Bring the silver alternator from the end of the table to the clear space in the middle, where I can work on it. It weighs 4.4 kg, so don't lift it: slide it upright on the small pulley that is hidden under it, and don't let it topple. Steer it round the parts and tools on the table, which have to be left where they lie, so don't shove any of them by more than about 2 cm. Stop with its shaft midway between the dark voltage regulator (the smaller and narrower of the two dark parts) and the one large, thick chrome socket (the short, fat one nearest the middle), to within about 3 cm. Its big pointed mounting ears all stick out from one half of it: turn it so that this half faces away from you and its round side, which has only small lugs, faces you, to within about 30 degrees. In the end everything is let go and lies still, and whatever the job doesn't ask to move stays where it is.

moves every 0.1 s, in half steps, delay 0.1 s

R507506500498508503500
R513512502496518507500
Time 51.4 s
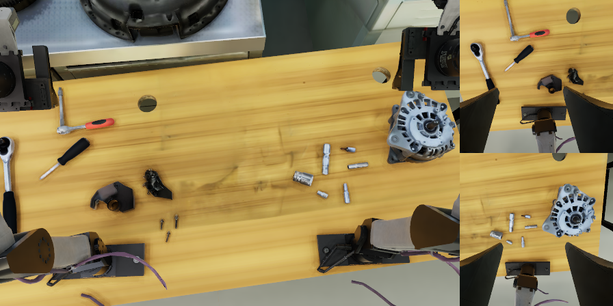C572 R585656339497588548600502504087 L408654325496587548600500507087

R522520503492530512500
R531524504489540517500
R535528504488546518500
R537528503488548518500
R533528501488550518500
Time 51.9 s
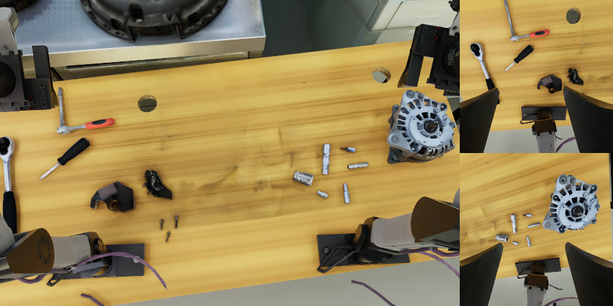C572 R590660340499591542598508484087 L408654325496587548600500507087

R533526501489552519500
R534526499489552519500
R536526497489552519500
R534526496489550519500
R533526498489550519500
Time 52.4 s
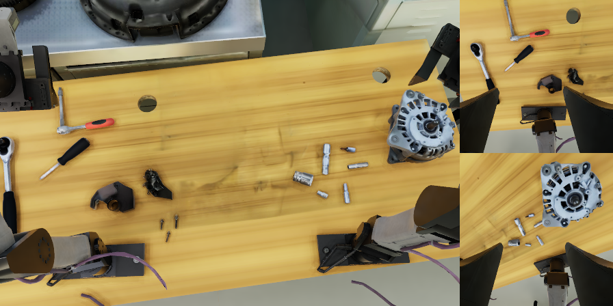C572 R598665340502594535587516453087 L408654325496587548600500507087

R531526497489552519500
R532524495489552519500
R532524492491552518500
R532524492491552518500
R532524492492552519500
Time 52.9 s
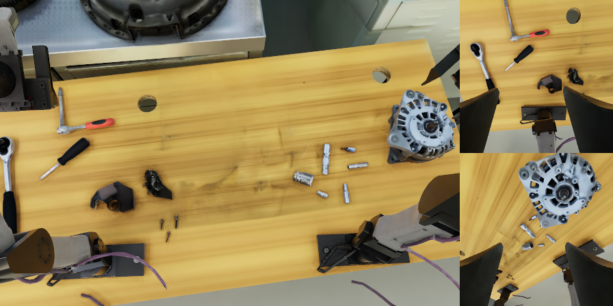C572 R605670339503596528566519427087 L408654325496587548600500507087

R534524492493552517500
R533522491493552517500
R533520493493552517500
R533520493493552517500
R534522492493552517500
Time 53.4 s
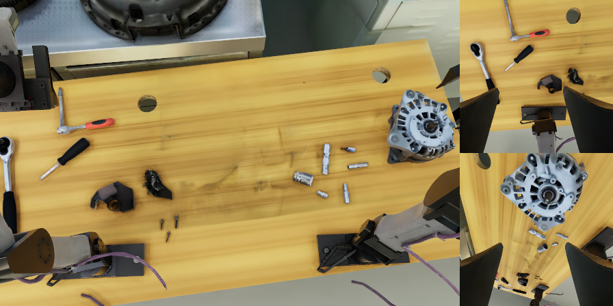C572 R613675336502598521537519409087 L408654325496587548600500507087

R534522489493552517500
R532522488493552517500
R532524488493552517500
R532526488491552518500
R535528487491552518500
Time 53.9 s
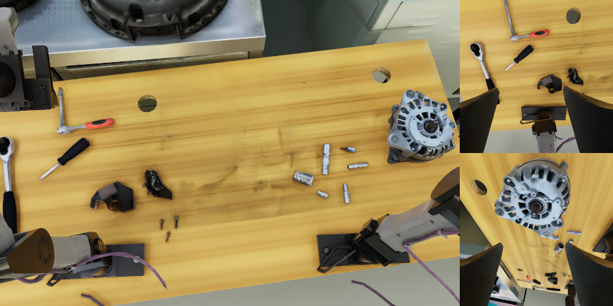C572 R621679333500599516504516401087 L408654325496587548600500507087

R534528484491552518500
R534530482491552518500
R532530485491550518500
R521524490493536514500
R517522492494530513500
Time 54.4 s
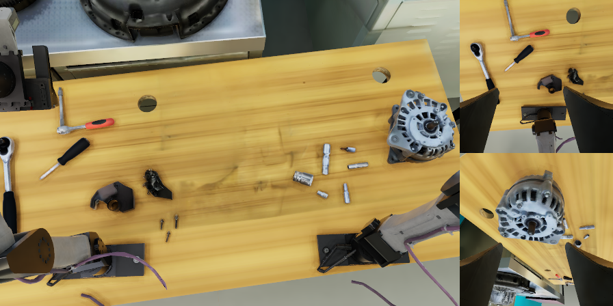C572 R628685330495599510472508404087 L408654325496587548600500507087

R514518493495526511500
R516518491495526511500
R513516492496522509500
R510514492496520509500
R510514492497518508500
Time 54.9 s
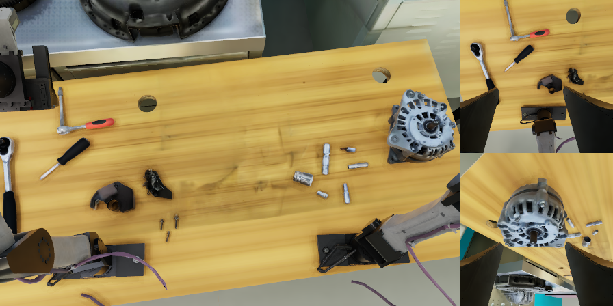C572 R631689328491599507458503409087 L408654325496587548600500507087

R512516493496518509500
R509514494497516508500
R508510496498512506500
R504506498499508504500
R504504498499506504500
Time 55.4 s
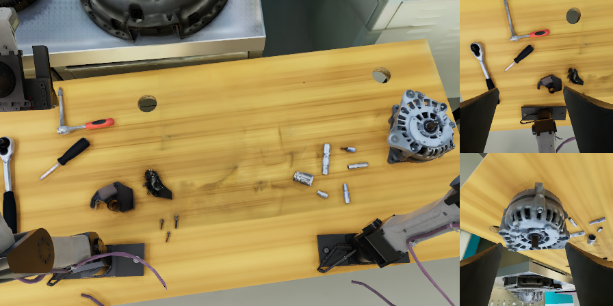C572 R632691327489599506451500413087 L408654325496587548600500507087

R503504499499506504500
R503504499499504504500
hold
hold
hold
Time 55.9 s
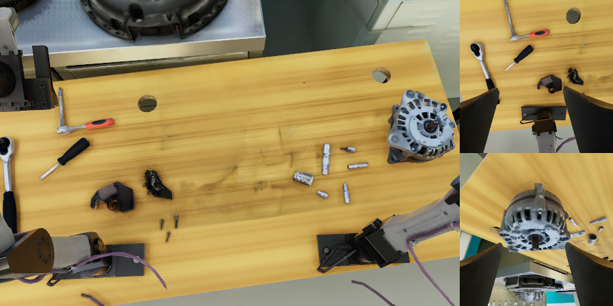C572 R632691327488599505450499413087 L408654325496587548600500507087

hold
hold
hold
R502496501
R502496501
R503496502
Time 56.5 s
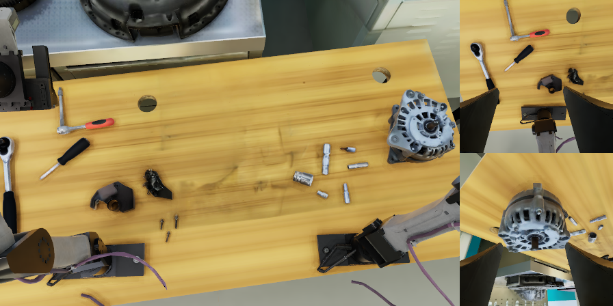C572 R632692327487599505449498414087 L408654325496587548600500507087

R503498502
R504496501
R504496501
R503496502
R503496502
R503496502
R503496502
R503496502
R503496502
R503496502
R503496502
R503496502
R503498502
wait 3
R501530498
R499562497
R493582493
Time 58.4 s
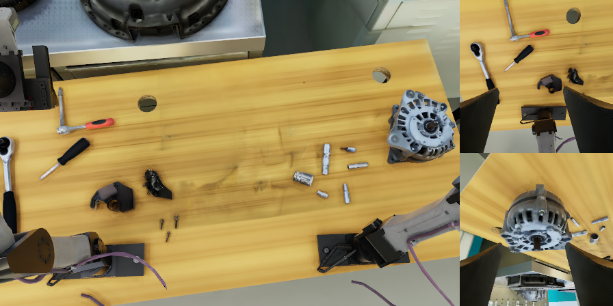C572 R634693328488599507449500414087 L408654325496587548600500507087

R482590488495500504500
R478592493
R477568492
R466556497
R462554506
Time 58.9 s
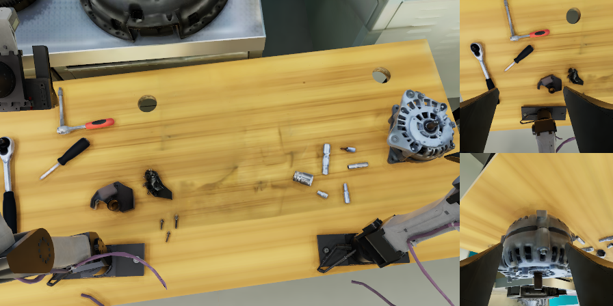C572 R633710327488599507448500414087 L408654325496587548600500507087

R442552522502498508500
R431540535506496513500
R422530549511496517500
R406522569516496520500
R408514569518498524500
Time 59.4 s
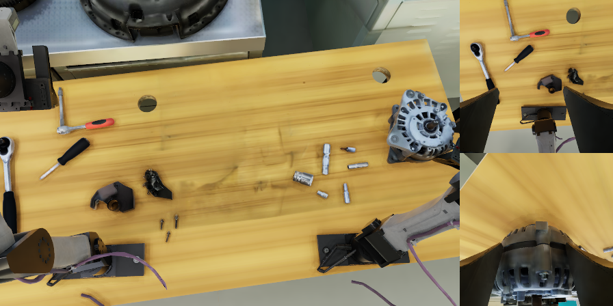C572 R630718329491599504450499413087 L408654325496587548600500507087

R394504583522502529500
R379500595524502533500
R378494592523502534500
R365490595521502538500
R356488594519500539500
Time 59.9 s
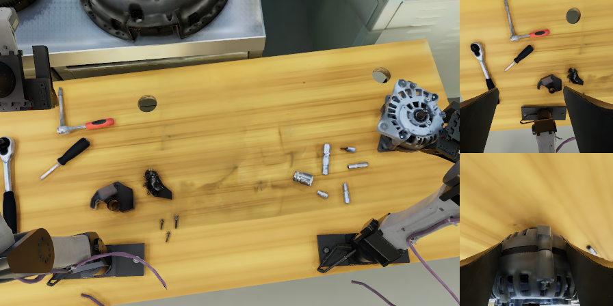C572 R623719336493600504452500412087 L408654325496587548600500508087

R375486575519500537500
R391482562519500537500
R368476578520494535500
R355480581515488532500
R362480574517488533500
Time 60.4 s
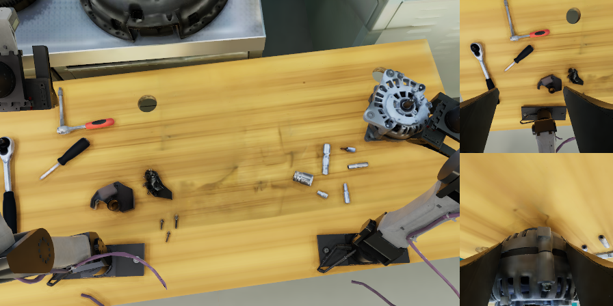C572 R616720342491600503451499413087 L408654325496587548600500508087

R378480560519490537500
R373480557516484537500
R364484556511478534500
R376486552511478531500
R356490553511472534500
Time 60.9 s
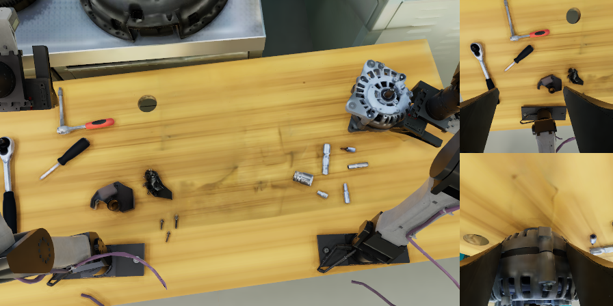C572 R606720350490599503455499410087 L408654325496587548600500508087

R341490548510464536500
R357486537510470536500
R351482540510468536500
R368486532509472533500
R350486530509466540500
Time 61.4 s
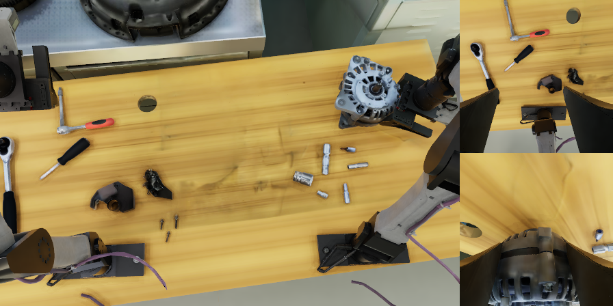C572 R599720354491600502463499407087 L408654325496587548600500508087

R337490524506456538500
R354492520506460535500
R340496513504454537500
R339490510505454539500
R328490505503446536500
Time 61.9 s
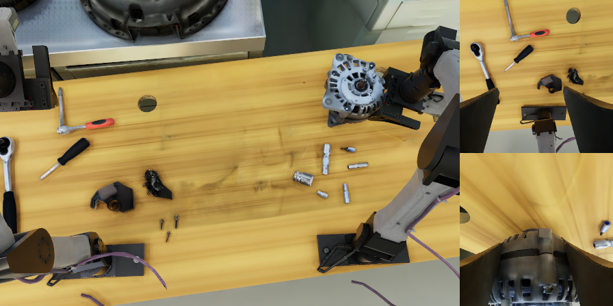C572 R591720358491600501472498404087 L408654325496587548600500508087

R344488499501454542500
R341488490499450540500
R336490482497444537500
R357494479498452535500
R347496470497446534500
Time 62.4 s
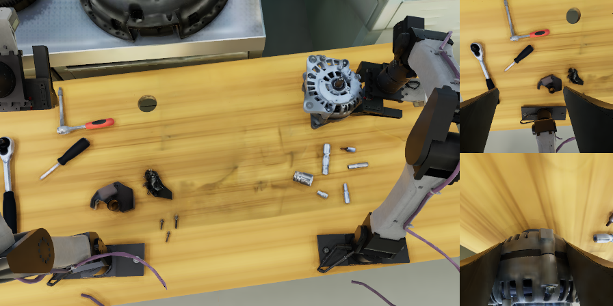C572 R578721361489599499491498400087 L408654325496587548600500508087

R346492467494448537500
R338490462495440533500
R350490458493450539500
R345496447492448538500
R342494441490444537500
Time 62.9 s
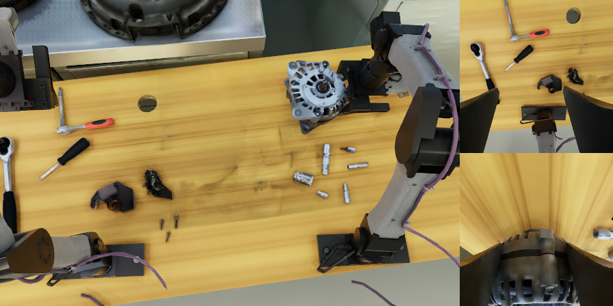C572 R568721361490599497509498400087 L408654325496587548600500508087

R365498443489452534500
R358502432488452533500
R355500422486450532500
R373498427486458529500
R367496414483458529500
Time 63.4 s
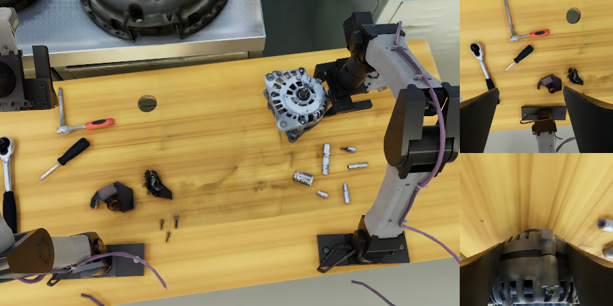C572 R556721359489599496528499404087 L408654325496587548600500508087

R362494403483458529500
R382492410483464529500
R379496397481466528500
R373498384479468527500
R391494393481472526500
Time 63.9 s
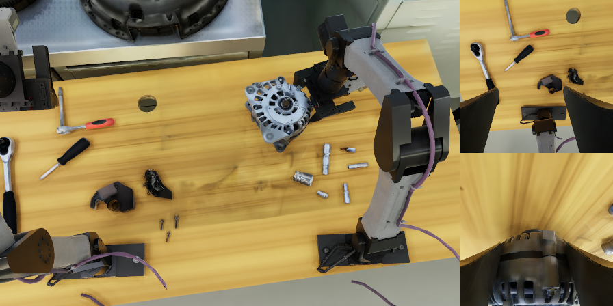C572 R545721354489599495540499408087 L408654325496587548600500508087

R386494383478476526500
R392490387477478528500
R386492376478480526500
R392496385477478528500
R406496396476480529500
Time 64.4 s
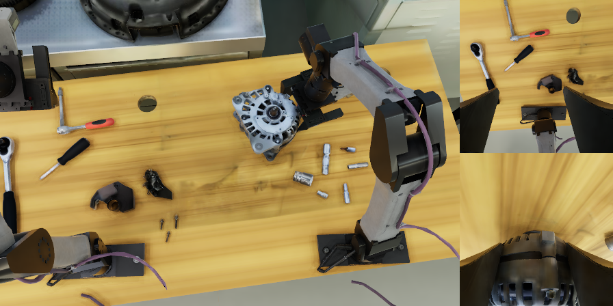C572 R537721348491599496543500410087 L408654325496587548600500508087

R401496388476482529500
R397490381478484526500
R407490390478484522500
R418486400476484525500
R409480391475484527500
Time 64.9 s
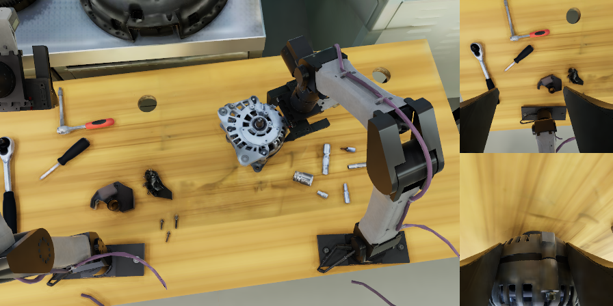C572 R529722342490599495544500410087 L408654325496587548600500508087

R392484373476484525500
R396488375476482525500
R405490386473482530500
R424490401473482530500
R425486400475484527500
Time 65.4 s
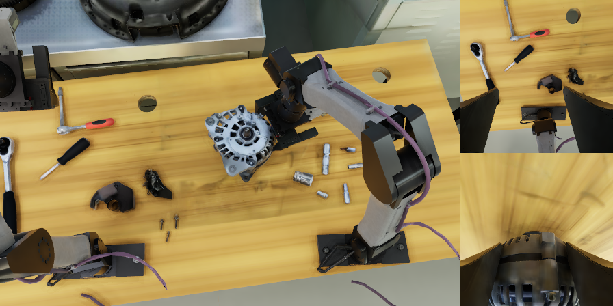C572 R522722335490599494545500411087 L408654325496587548600500508087

R423484396478484522500
R416484388478484522500
R409486384477484523500
R412486383475482527500
R419486388475482527500
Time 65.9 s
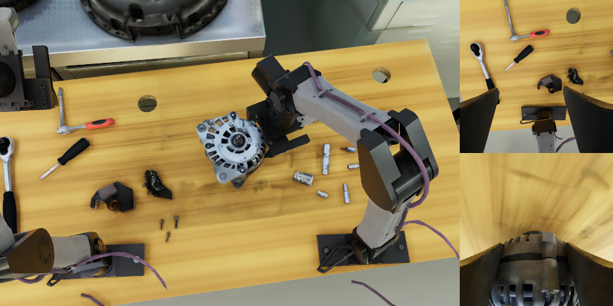C572 R517722331490599495544500410087 L408654325496587548600500508087

R429484395473484526500
R437484400474484524500
R441486408477484523500
R440490407477482523500
R439492404476482522500
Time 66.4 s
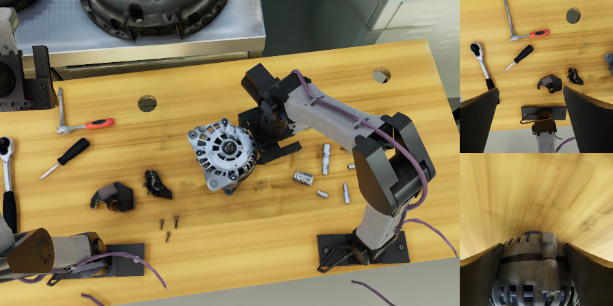C572 R512722327490599494544499410087 L408654325496587548600500508087

R437494400476482522500
R438494401476482522500
R444494407476482522500
R449492411476482522500
R454492414476482522500
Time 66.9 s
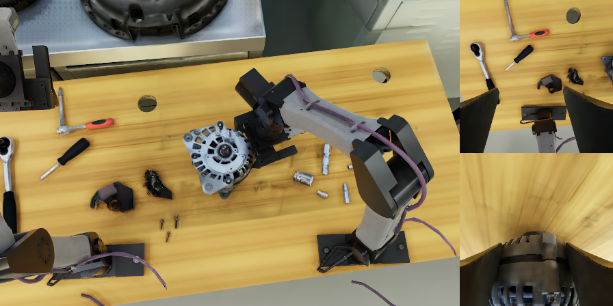C572 R510722325489599495544500410087 L408655325496587548600500508087

R456490415476480522500
R500500500500500500500
hold
R496500495
R494498494
R493500493
R493500493
R493500493
R494500494
R494500494
R494500494
R494500494
R496500495
R496498495
R496500495
R496500495
R496500495
R496500495
R494500494
R494500494
R496500495
R496500495
R496500495
R496500495
R496500495
R496500495
R496500495
R496500495
R498500496
R498500496
R509494501500496500500
R519490508500492500500
R528456512503476499500
R535422516507458497500
R532388521511448498500
R525370524514442500500
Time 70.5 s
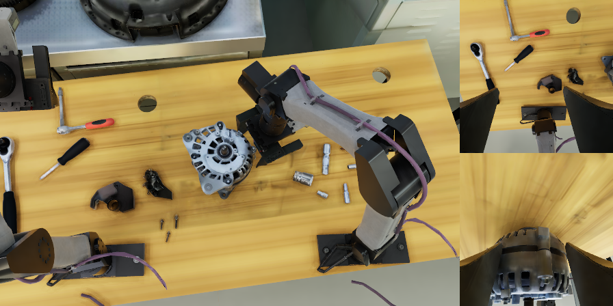C572 R513716325493599491553497415087 L408655325496587548600500508087

R509366518518440502500
R498370513519438501500
R474418499516446498500
R450468488515452496500
R448504480509462489500
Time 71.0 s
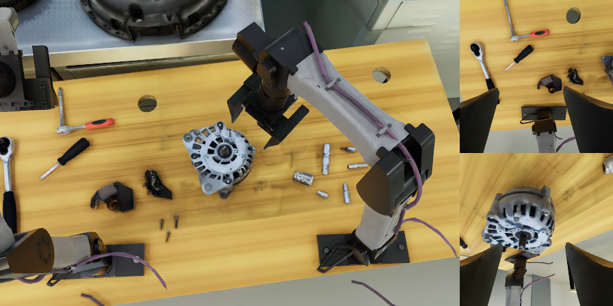C572 R509691325491599495578504438087 L408655325496587548600500508087

R462510484509472487500
R474504495512478489500
R482502502513482492500
R488504504511484491500
R493506507509486489500
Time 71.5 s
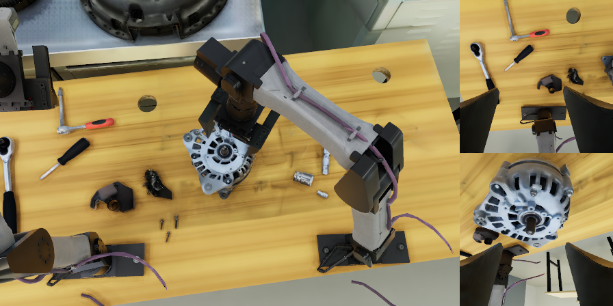C572 R498691319493600496589504454087 L408655325496587548600500508087

R497506508509488489500
R498506511511488491500
R501504510510490492500
R501504510510490492500
R501504510510490492500
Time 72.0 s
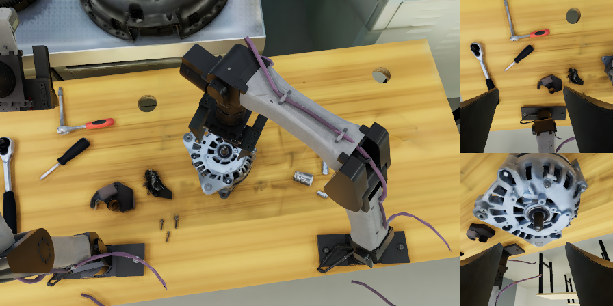C572 R494692317495600496592503461087 L408655325496587548600500508087

R504504512510492492500
R509504516510462492500
R513502516513430492500
R515504517514392493500
R518504517514368493500
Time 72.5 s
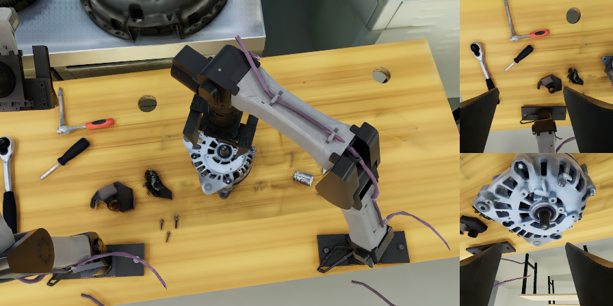C572 R491692316495600497598504481087 L408655325496587548600500508087

R519502518513352494500
R520502521515346496500
R520502521515350496500
R519502522513356494500
R519500525513380494500
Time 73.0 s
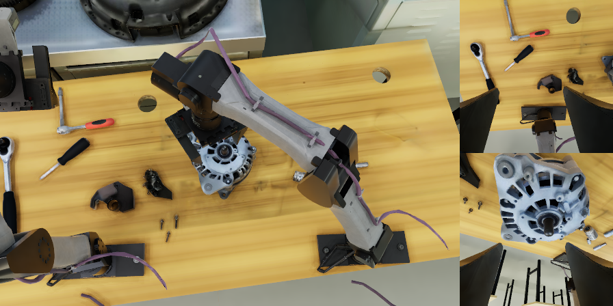C572 R491693315496600497577505563087 L408655325496588548600500508087

R518502527511404495500
R517500526511438495500
R516500523509464494500
R516500520507482493500
R515500517507490493500
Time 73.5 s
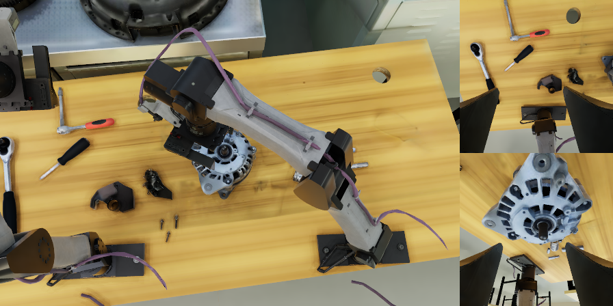C572 R492693315496600497539505592087 L408655325496588548600500508087

R512500518509494494500
R512500518509496494500
R513500516507498493500
R514500514506498494500
R512500515506498494500
R513500513506498494500
R513500513506498494500
R513500513506498494500
R513500513506498494500
R514500514506498494500
R513500513506498494500
R513500513506500494500
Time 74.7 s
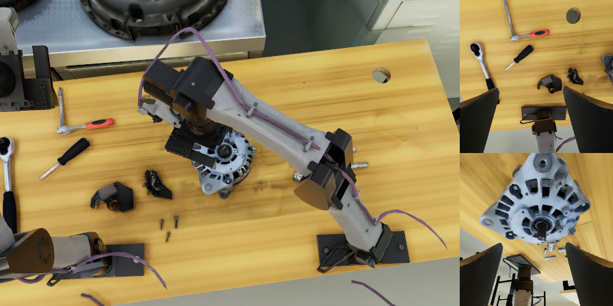C572 R492693316496600497537504593087 L408655325496588548600500508087

R513500513506500494500
R513500513506500494500
R513500513506500494500
R513500513506500494500
R513500513506500494500
R511500509503500495500
R510500507
R506500506
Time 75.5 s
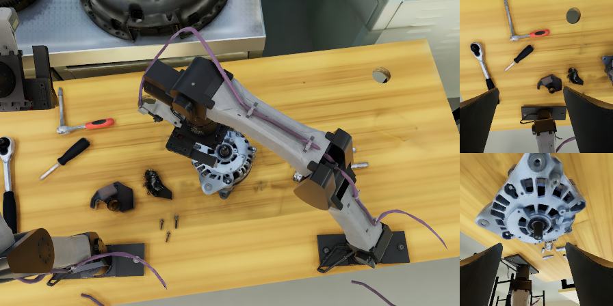C572 R493693317498600499537501593087 L408655325496588548600500508087

R506500506
R508504510502500497460
R510508514503500495460
R510516514500500493460
R509526508498500492481
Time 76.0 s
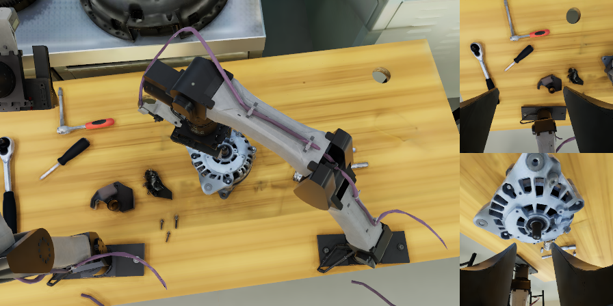C572 R493693317498600500536500593044 L408655325496588548600500508087

R507536507498500492489
R508538506498500492500
R508536506499500494500
R508528506
R509522504
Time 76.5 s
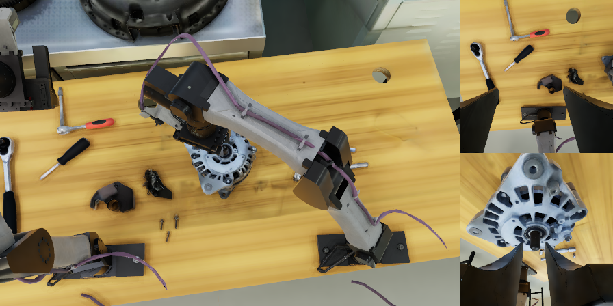C572 R493698318501600500536500593030 L408655325496588548600500508087

R509516504
R509514504
R509506504
R509498504
R507496504
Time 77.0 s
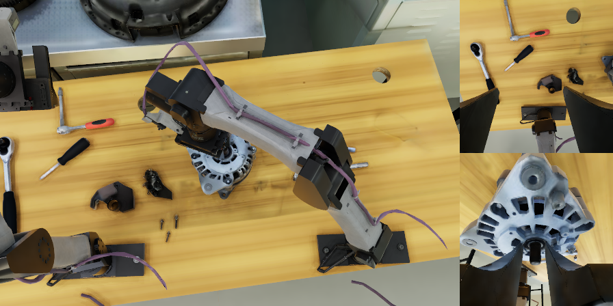C572 R493703318503600499536500593030 L408655325496588548600500508087

R507494504
R508494506
R508494506
R507494504
R507494504
R508494506
R507494504
R507494504
R508494506
R507494504
R507494504
R508494506
R508494506
R507494504
R507494504
R507494504
R508494506
R507494504
R507494504
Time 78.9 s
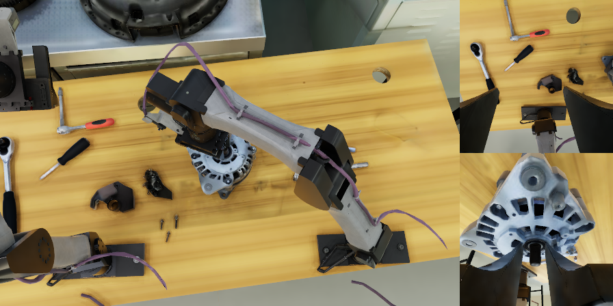C572 R493704318503600499536500593030 L408655325496588548600500508087

R507494504
R507494504
R507494504
R507494504
R505494503
R504494505
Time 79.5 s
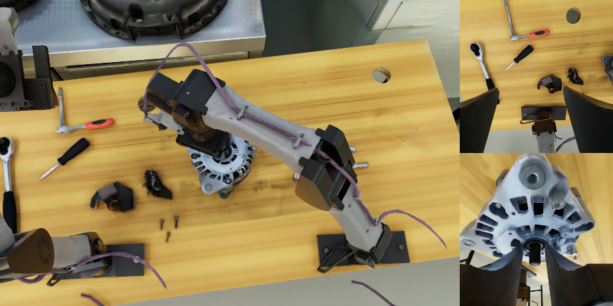C572 R494704318503600499535500594030 L408655325496588548600500508087

R502494504
R502494504
R502494504502502501470
R502494504500502500470
R502494504499502502487
R501494503499502502488
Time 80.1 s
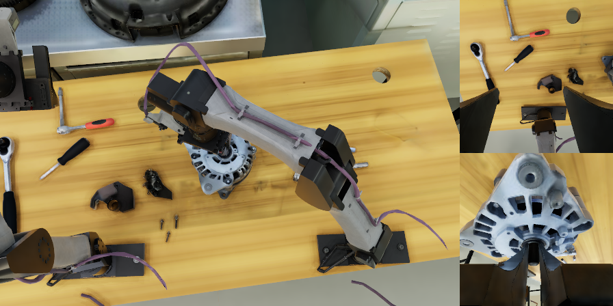C572 R494704318503600500535499594012 L408655325496588548600500508087

R501494503499502502488
R501494503499502502488
R501494503
R501494503
R501494503
R499494502
R501494503
R499494502
R499494502
R499494502
R501494503
R501494503
R498494503
R499494502
R498494503
R498494503
R498494503
R498494503
R498494503
R498494503
R498494503
R498494503
R498494503
R498494503
R498496503
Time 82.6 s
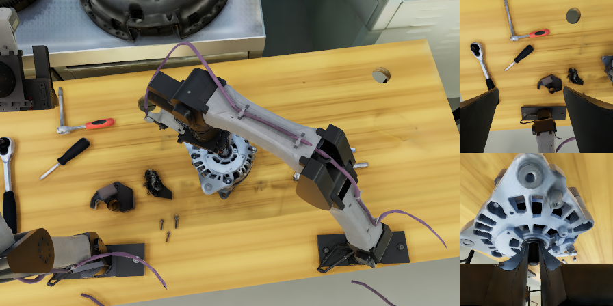C572 R494704318503600499535500594012 L408655325496588548600500508087

R494498491497506505490
R490504479492510509490
R488508468487522508490
R487510458483534508490
R486512450481546507490
R484512441478554507490
R485512440477560506490
R486512438476562503490
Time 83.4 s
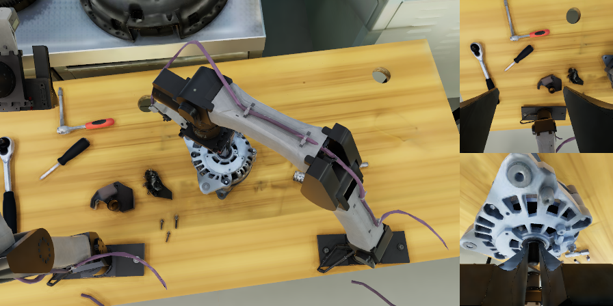C572 R494703318499600500552501586013 L408655325496588548600500508087

R486512438474564502490
R487512436474564502490
R488514435473562501490
R488512432474562499490
R488514432473562501490
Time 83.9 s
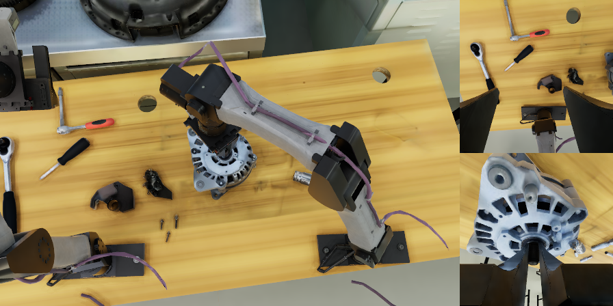C572 R495703318498600501578501563013 L408655325496588548600500508087

R486514431473562501490
R488514427473562501490
R487514426471560500490
R486512423471558500490
R487512422470558502490
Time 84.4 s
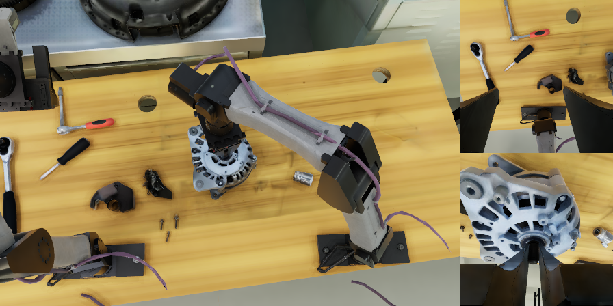C572 R495703317497600503595501532012 L408655325496588548600500508087

R487516422470558502490
R487514422470558502490
R487512422468558501490
R486510423470558502490
R485510422469558503490
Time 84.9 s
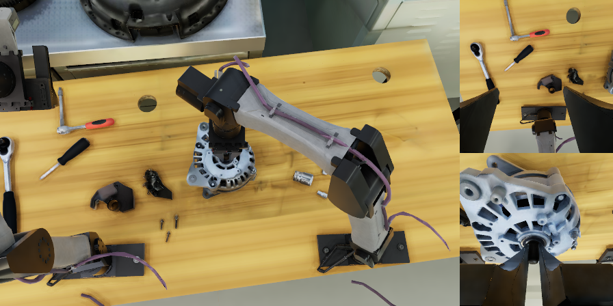C572 R497703315498600503600502498012 L408655325496588548600500508087

R485514422469558503490
R486510423469556503490
R485508425469556503490
R485508425472556503490
R483512424472556503490
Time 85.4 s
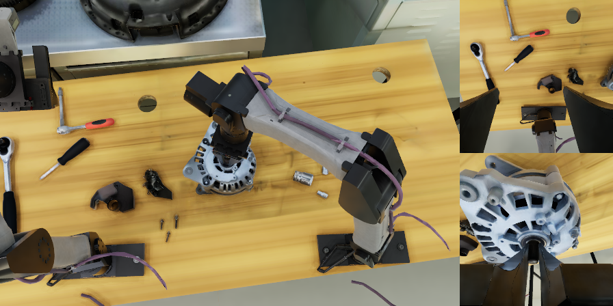C572 R498703313499600502593502464012 L408655325496588548600500508087

R486514428473552504490
R488510432476548503490
R489514437480536501490
R491518446484528499490
R492518451487518498490
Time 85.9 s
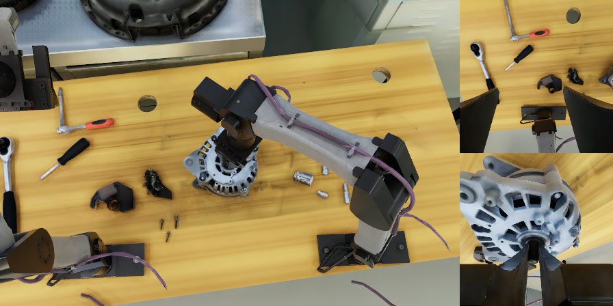C572 R499703312499600502578502437012 L408655325496588548600500508087

R492518451487510498490
R492518451487504498490
R492518451487502498490
R492518451486500500490
R500500500500500500490
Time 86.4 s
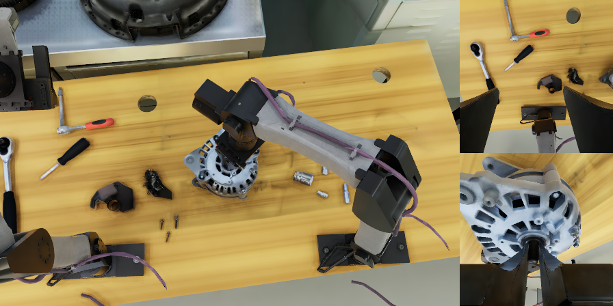C572 R499703311499600502573502431012 L408655325496588548600500508087

R500500500500500500490
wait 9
R498500503497494498516
R496498507496488495516
R493496514496484495514
R494506520499452494500
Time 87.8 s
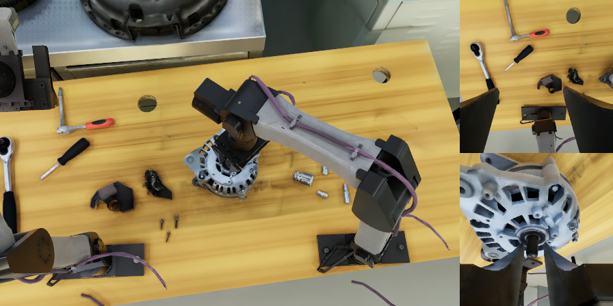C572 R498702311498600499573501432027 L408655325496588548600500508087

R501512517502424494500
R504512515503388495500
R508512513505366496500
R510512514504350498500
R508512513504342498500
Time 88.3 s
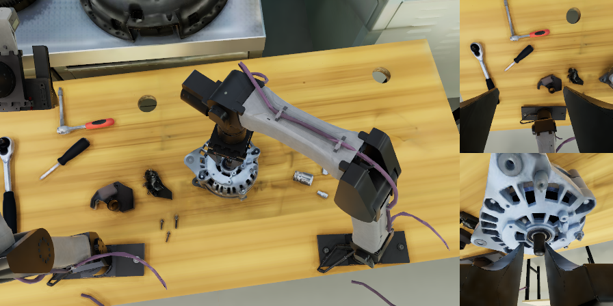C572 R497701311499600498598500478027 L408655325496588548600500508087

R507512514505346496500
R507512514505352496500
R508512517504380498500
R507512519504404498500
R507512519505438496500
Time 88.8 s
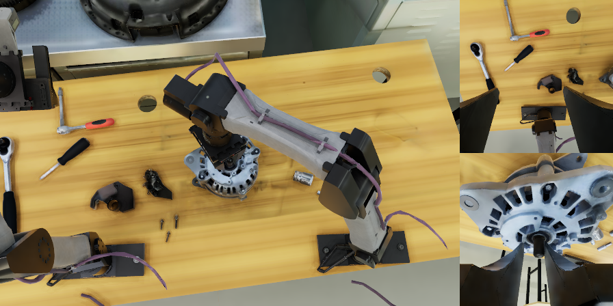C572 R497701310499600497581502559028 L408655325496588548600500508087

R503512517505462496500
R502512516503478495500
R503512514503488495500
R502512516503492495500
R502512516503494495500
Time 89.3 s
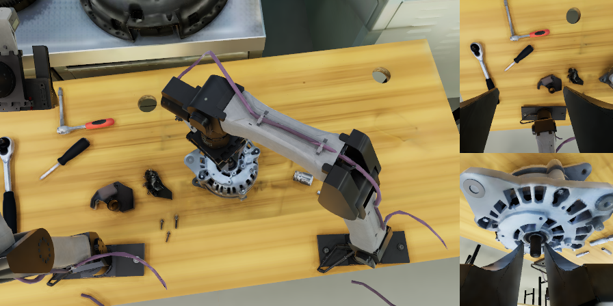C572 R497701311499600498568503573028 L408655325496588548600500508087

R501512513503494495500
R500512514503496495500
R503512514504496493500
R502512516504496493500
R500512514503496495500
R500512514503496495500
R500514514503496495500
R500514514503496495500
R500514514503496495500
R503514514504496493500
R503514514504496493500
R503514514504496493500
R502514511502496494500
R502512511502496494500
R501510513503496495500
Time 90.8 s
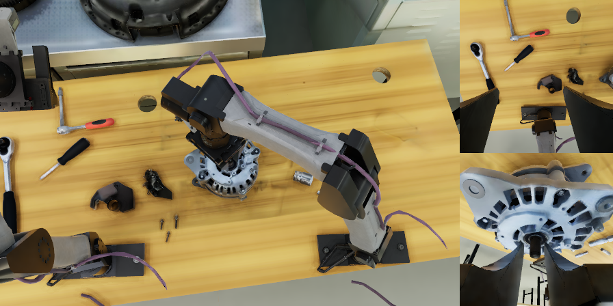C572 R497702311499600497567503574028 L408655325496588548600500508087

R499508512504496498500
R501506513
R502506511503498495500
R502506511
R502510516506498494500
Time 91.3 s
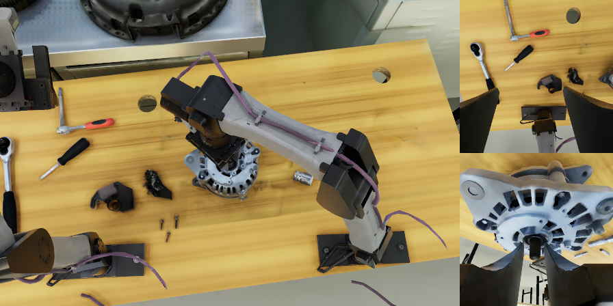C572 R497702311499600497567503575028 L408655325496588548600500508087

R501516520507498493500
R502516518507498493500
R503514517507498493500
R503508514506498494500
R503508514506498494500
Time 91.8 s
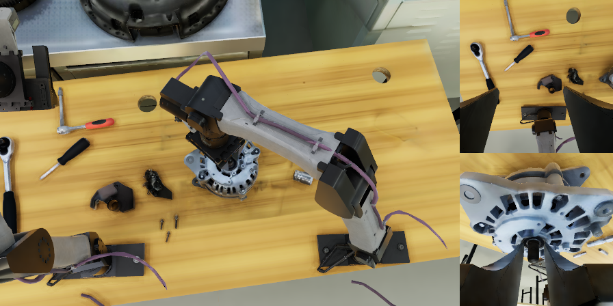C572 R498703311501600498567501575028 L408655325496588548600500508087

R501508513506498494500
R501508513505498496500
R501508513505498496500
R501508513505498496500
R501508513505498496500
R501508513505498496500
R501508513505498496500
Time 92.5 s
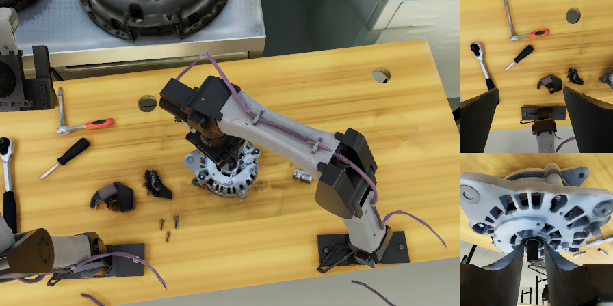C572 R498703312501600499567500575028 L408655325496588548600500508087

R501506510
R500504507
R498502506
R498502506
R499502504
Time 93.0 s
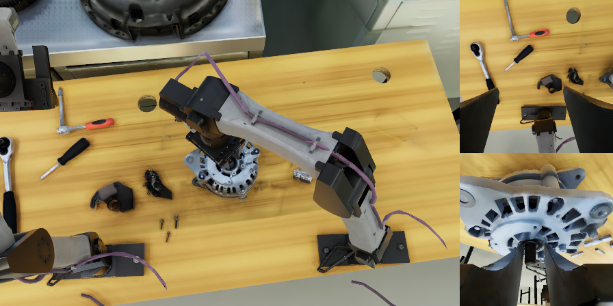C572 R498703312503600500566498575028 L408655325496588548600500508087

R498502503
R498502503
R498502503
R498502503
R498502503
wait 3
R499502502500500500472
R499502502500500500472
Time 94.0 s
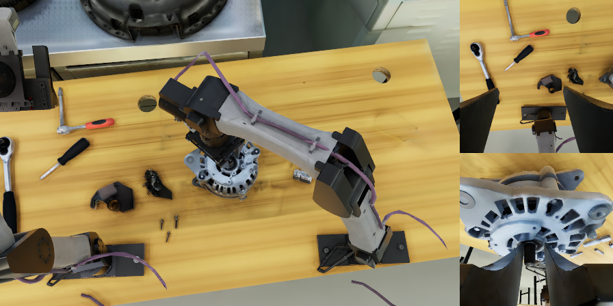C572 R497703312502600500566499575020 L408655325496588548600500508087

R504502505502500497487
R507502507502500497488
R506502509502500497488
R506502509502502497488
R506504509
R506504509
R496508499496500502490
R483512489490500508490
R475510476484500513490
R467508466479502517490
R464508457476510518490
R461508450473520518490
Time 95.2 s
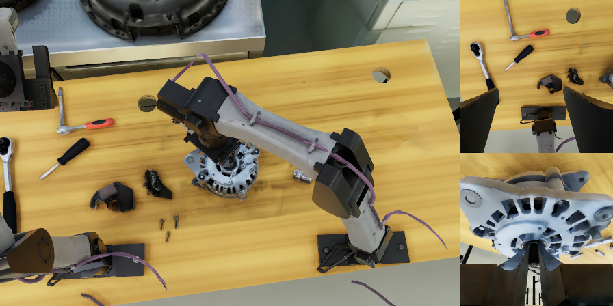C572 R497703312502600499565499576012 L408655325496588548600500508087

R462506448473534518490
R462504446472546517490
R466500443473556516490
R467498442471560514490
R467498442472562513490
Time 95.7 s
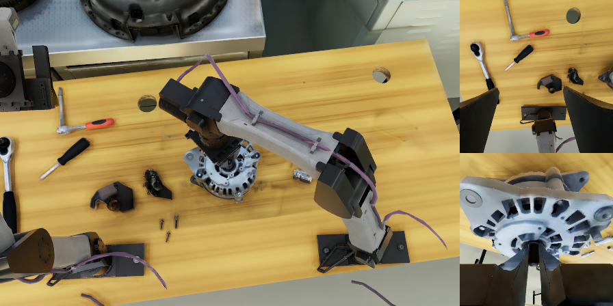C572 R496703311500600499575500566012 L408655325496588548600500508087

R470496441472564513490
R472494441472564513490
R474492442472564513490
R475488440471564512490
R476488438471564512490
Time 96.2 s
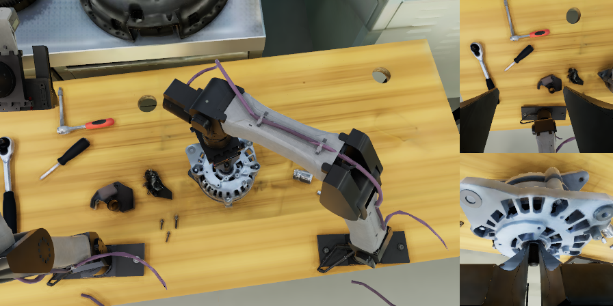C572 R496703310500600500591500541012 L408655325496588548600500508087

R478488440471564512490
R479488438471562512490
R482492445473554511490
R486494450476548511490
R488494456478536507490
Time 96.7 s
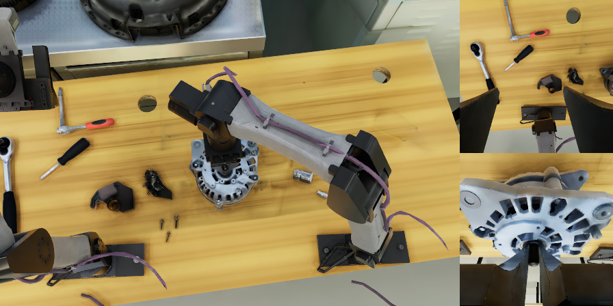C572 R496703308499600500599501513012 L408655325496588548600500508087

R491492463481528507490
R495492468484522506490
R499492473486520503490
R501492477489518502490
R501492477489516502490
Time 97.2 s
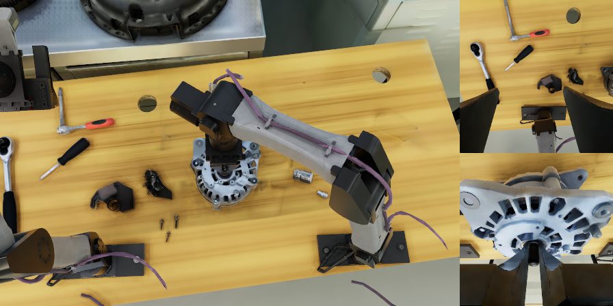C572 R496703308500600501600500505012 L408655325496588548600500508087

R500494478488516504490
R498492477489514505490
R500492478488514504490
R500500500500500500490
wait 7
R499500497499502502523
R499500497499500502523
R499500497497500501519
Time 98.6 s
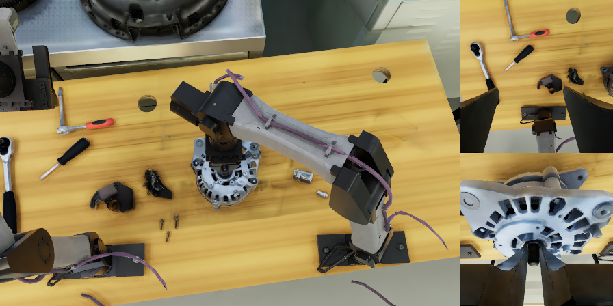C572 R496703308500600500600500504024 L408655325496588548600500508087

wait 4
R503498499
hold
R502480501
R502464501
R501430503506502509500
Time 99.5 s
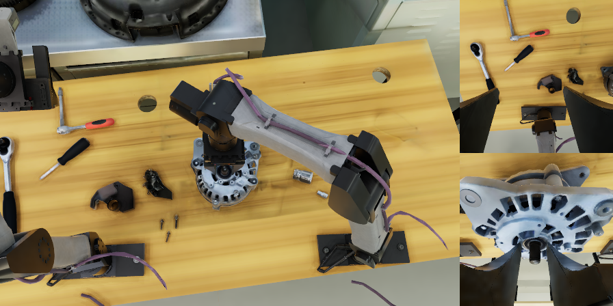C572 R495702308500600499600500504034 L408655325496588548600500508087

R502408504511502519500
R524392492516502530500
R543372483521502541500
R542400480518500531500
R529450488509500516500
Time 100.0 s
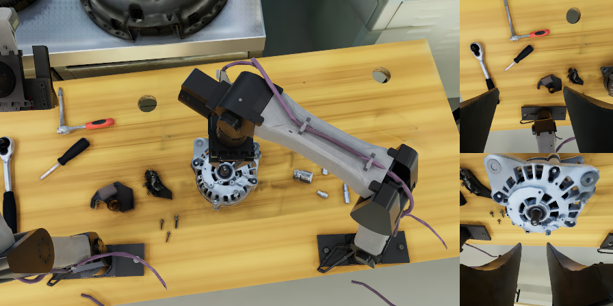C572 R497684306485599507599515505034 L408655325496588548600500508087

R517500499
R514518500
R513514502
R513514502
R511514502
R512514503
R512514503
R512514503
R512514503
R512514503
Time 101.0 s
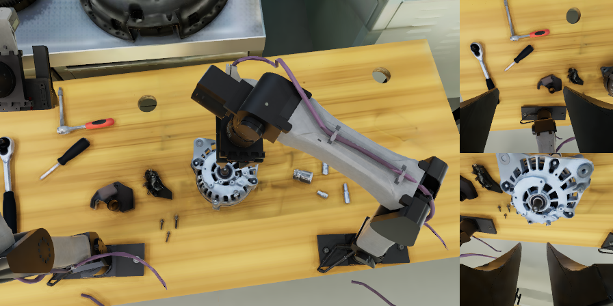C572 R499679305480598510598519505034 L408655325496588548600500508087

R511508502
R506502502
hold
hold
hold
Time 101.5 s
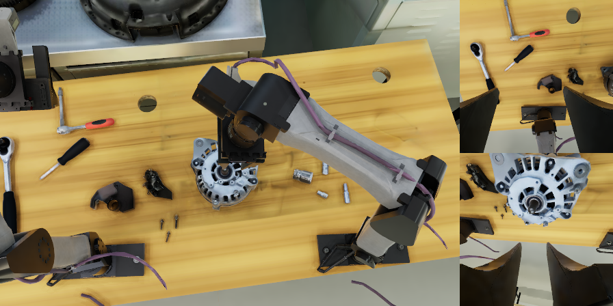C572 R500681305482598509598518505034 L408655325496588548600500508087

hold
hold
hold
hold
hold
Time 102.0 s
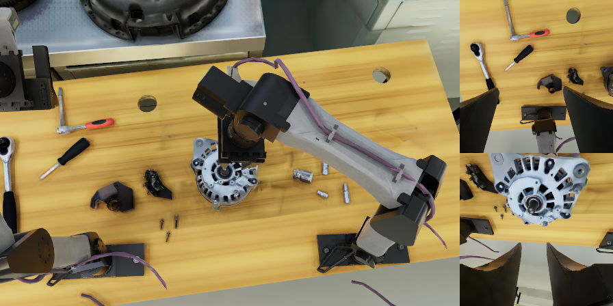C572 R500681305482598509598518505034 L408655325496588548600500508087

hold
hold
hold
hold
hold
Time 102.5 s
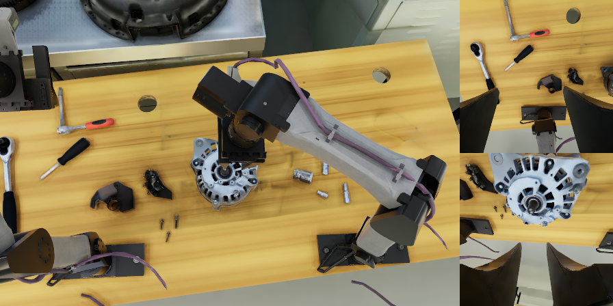C572 R500681305482598509598518505034 L408655325496588548600500508087

done
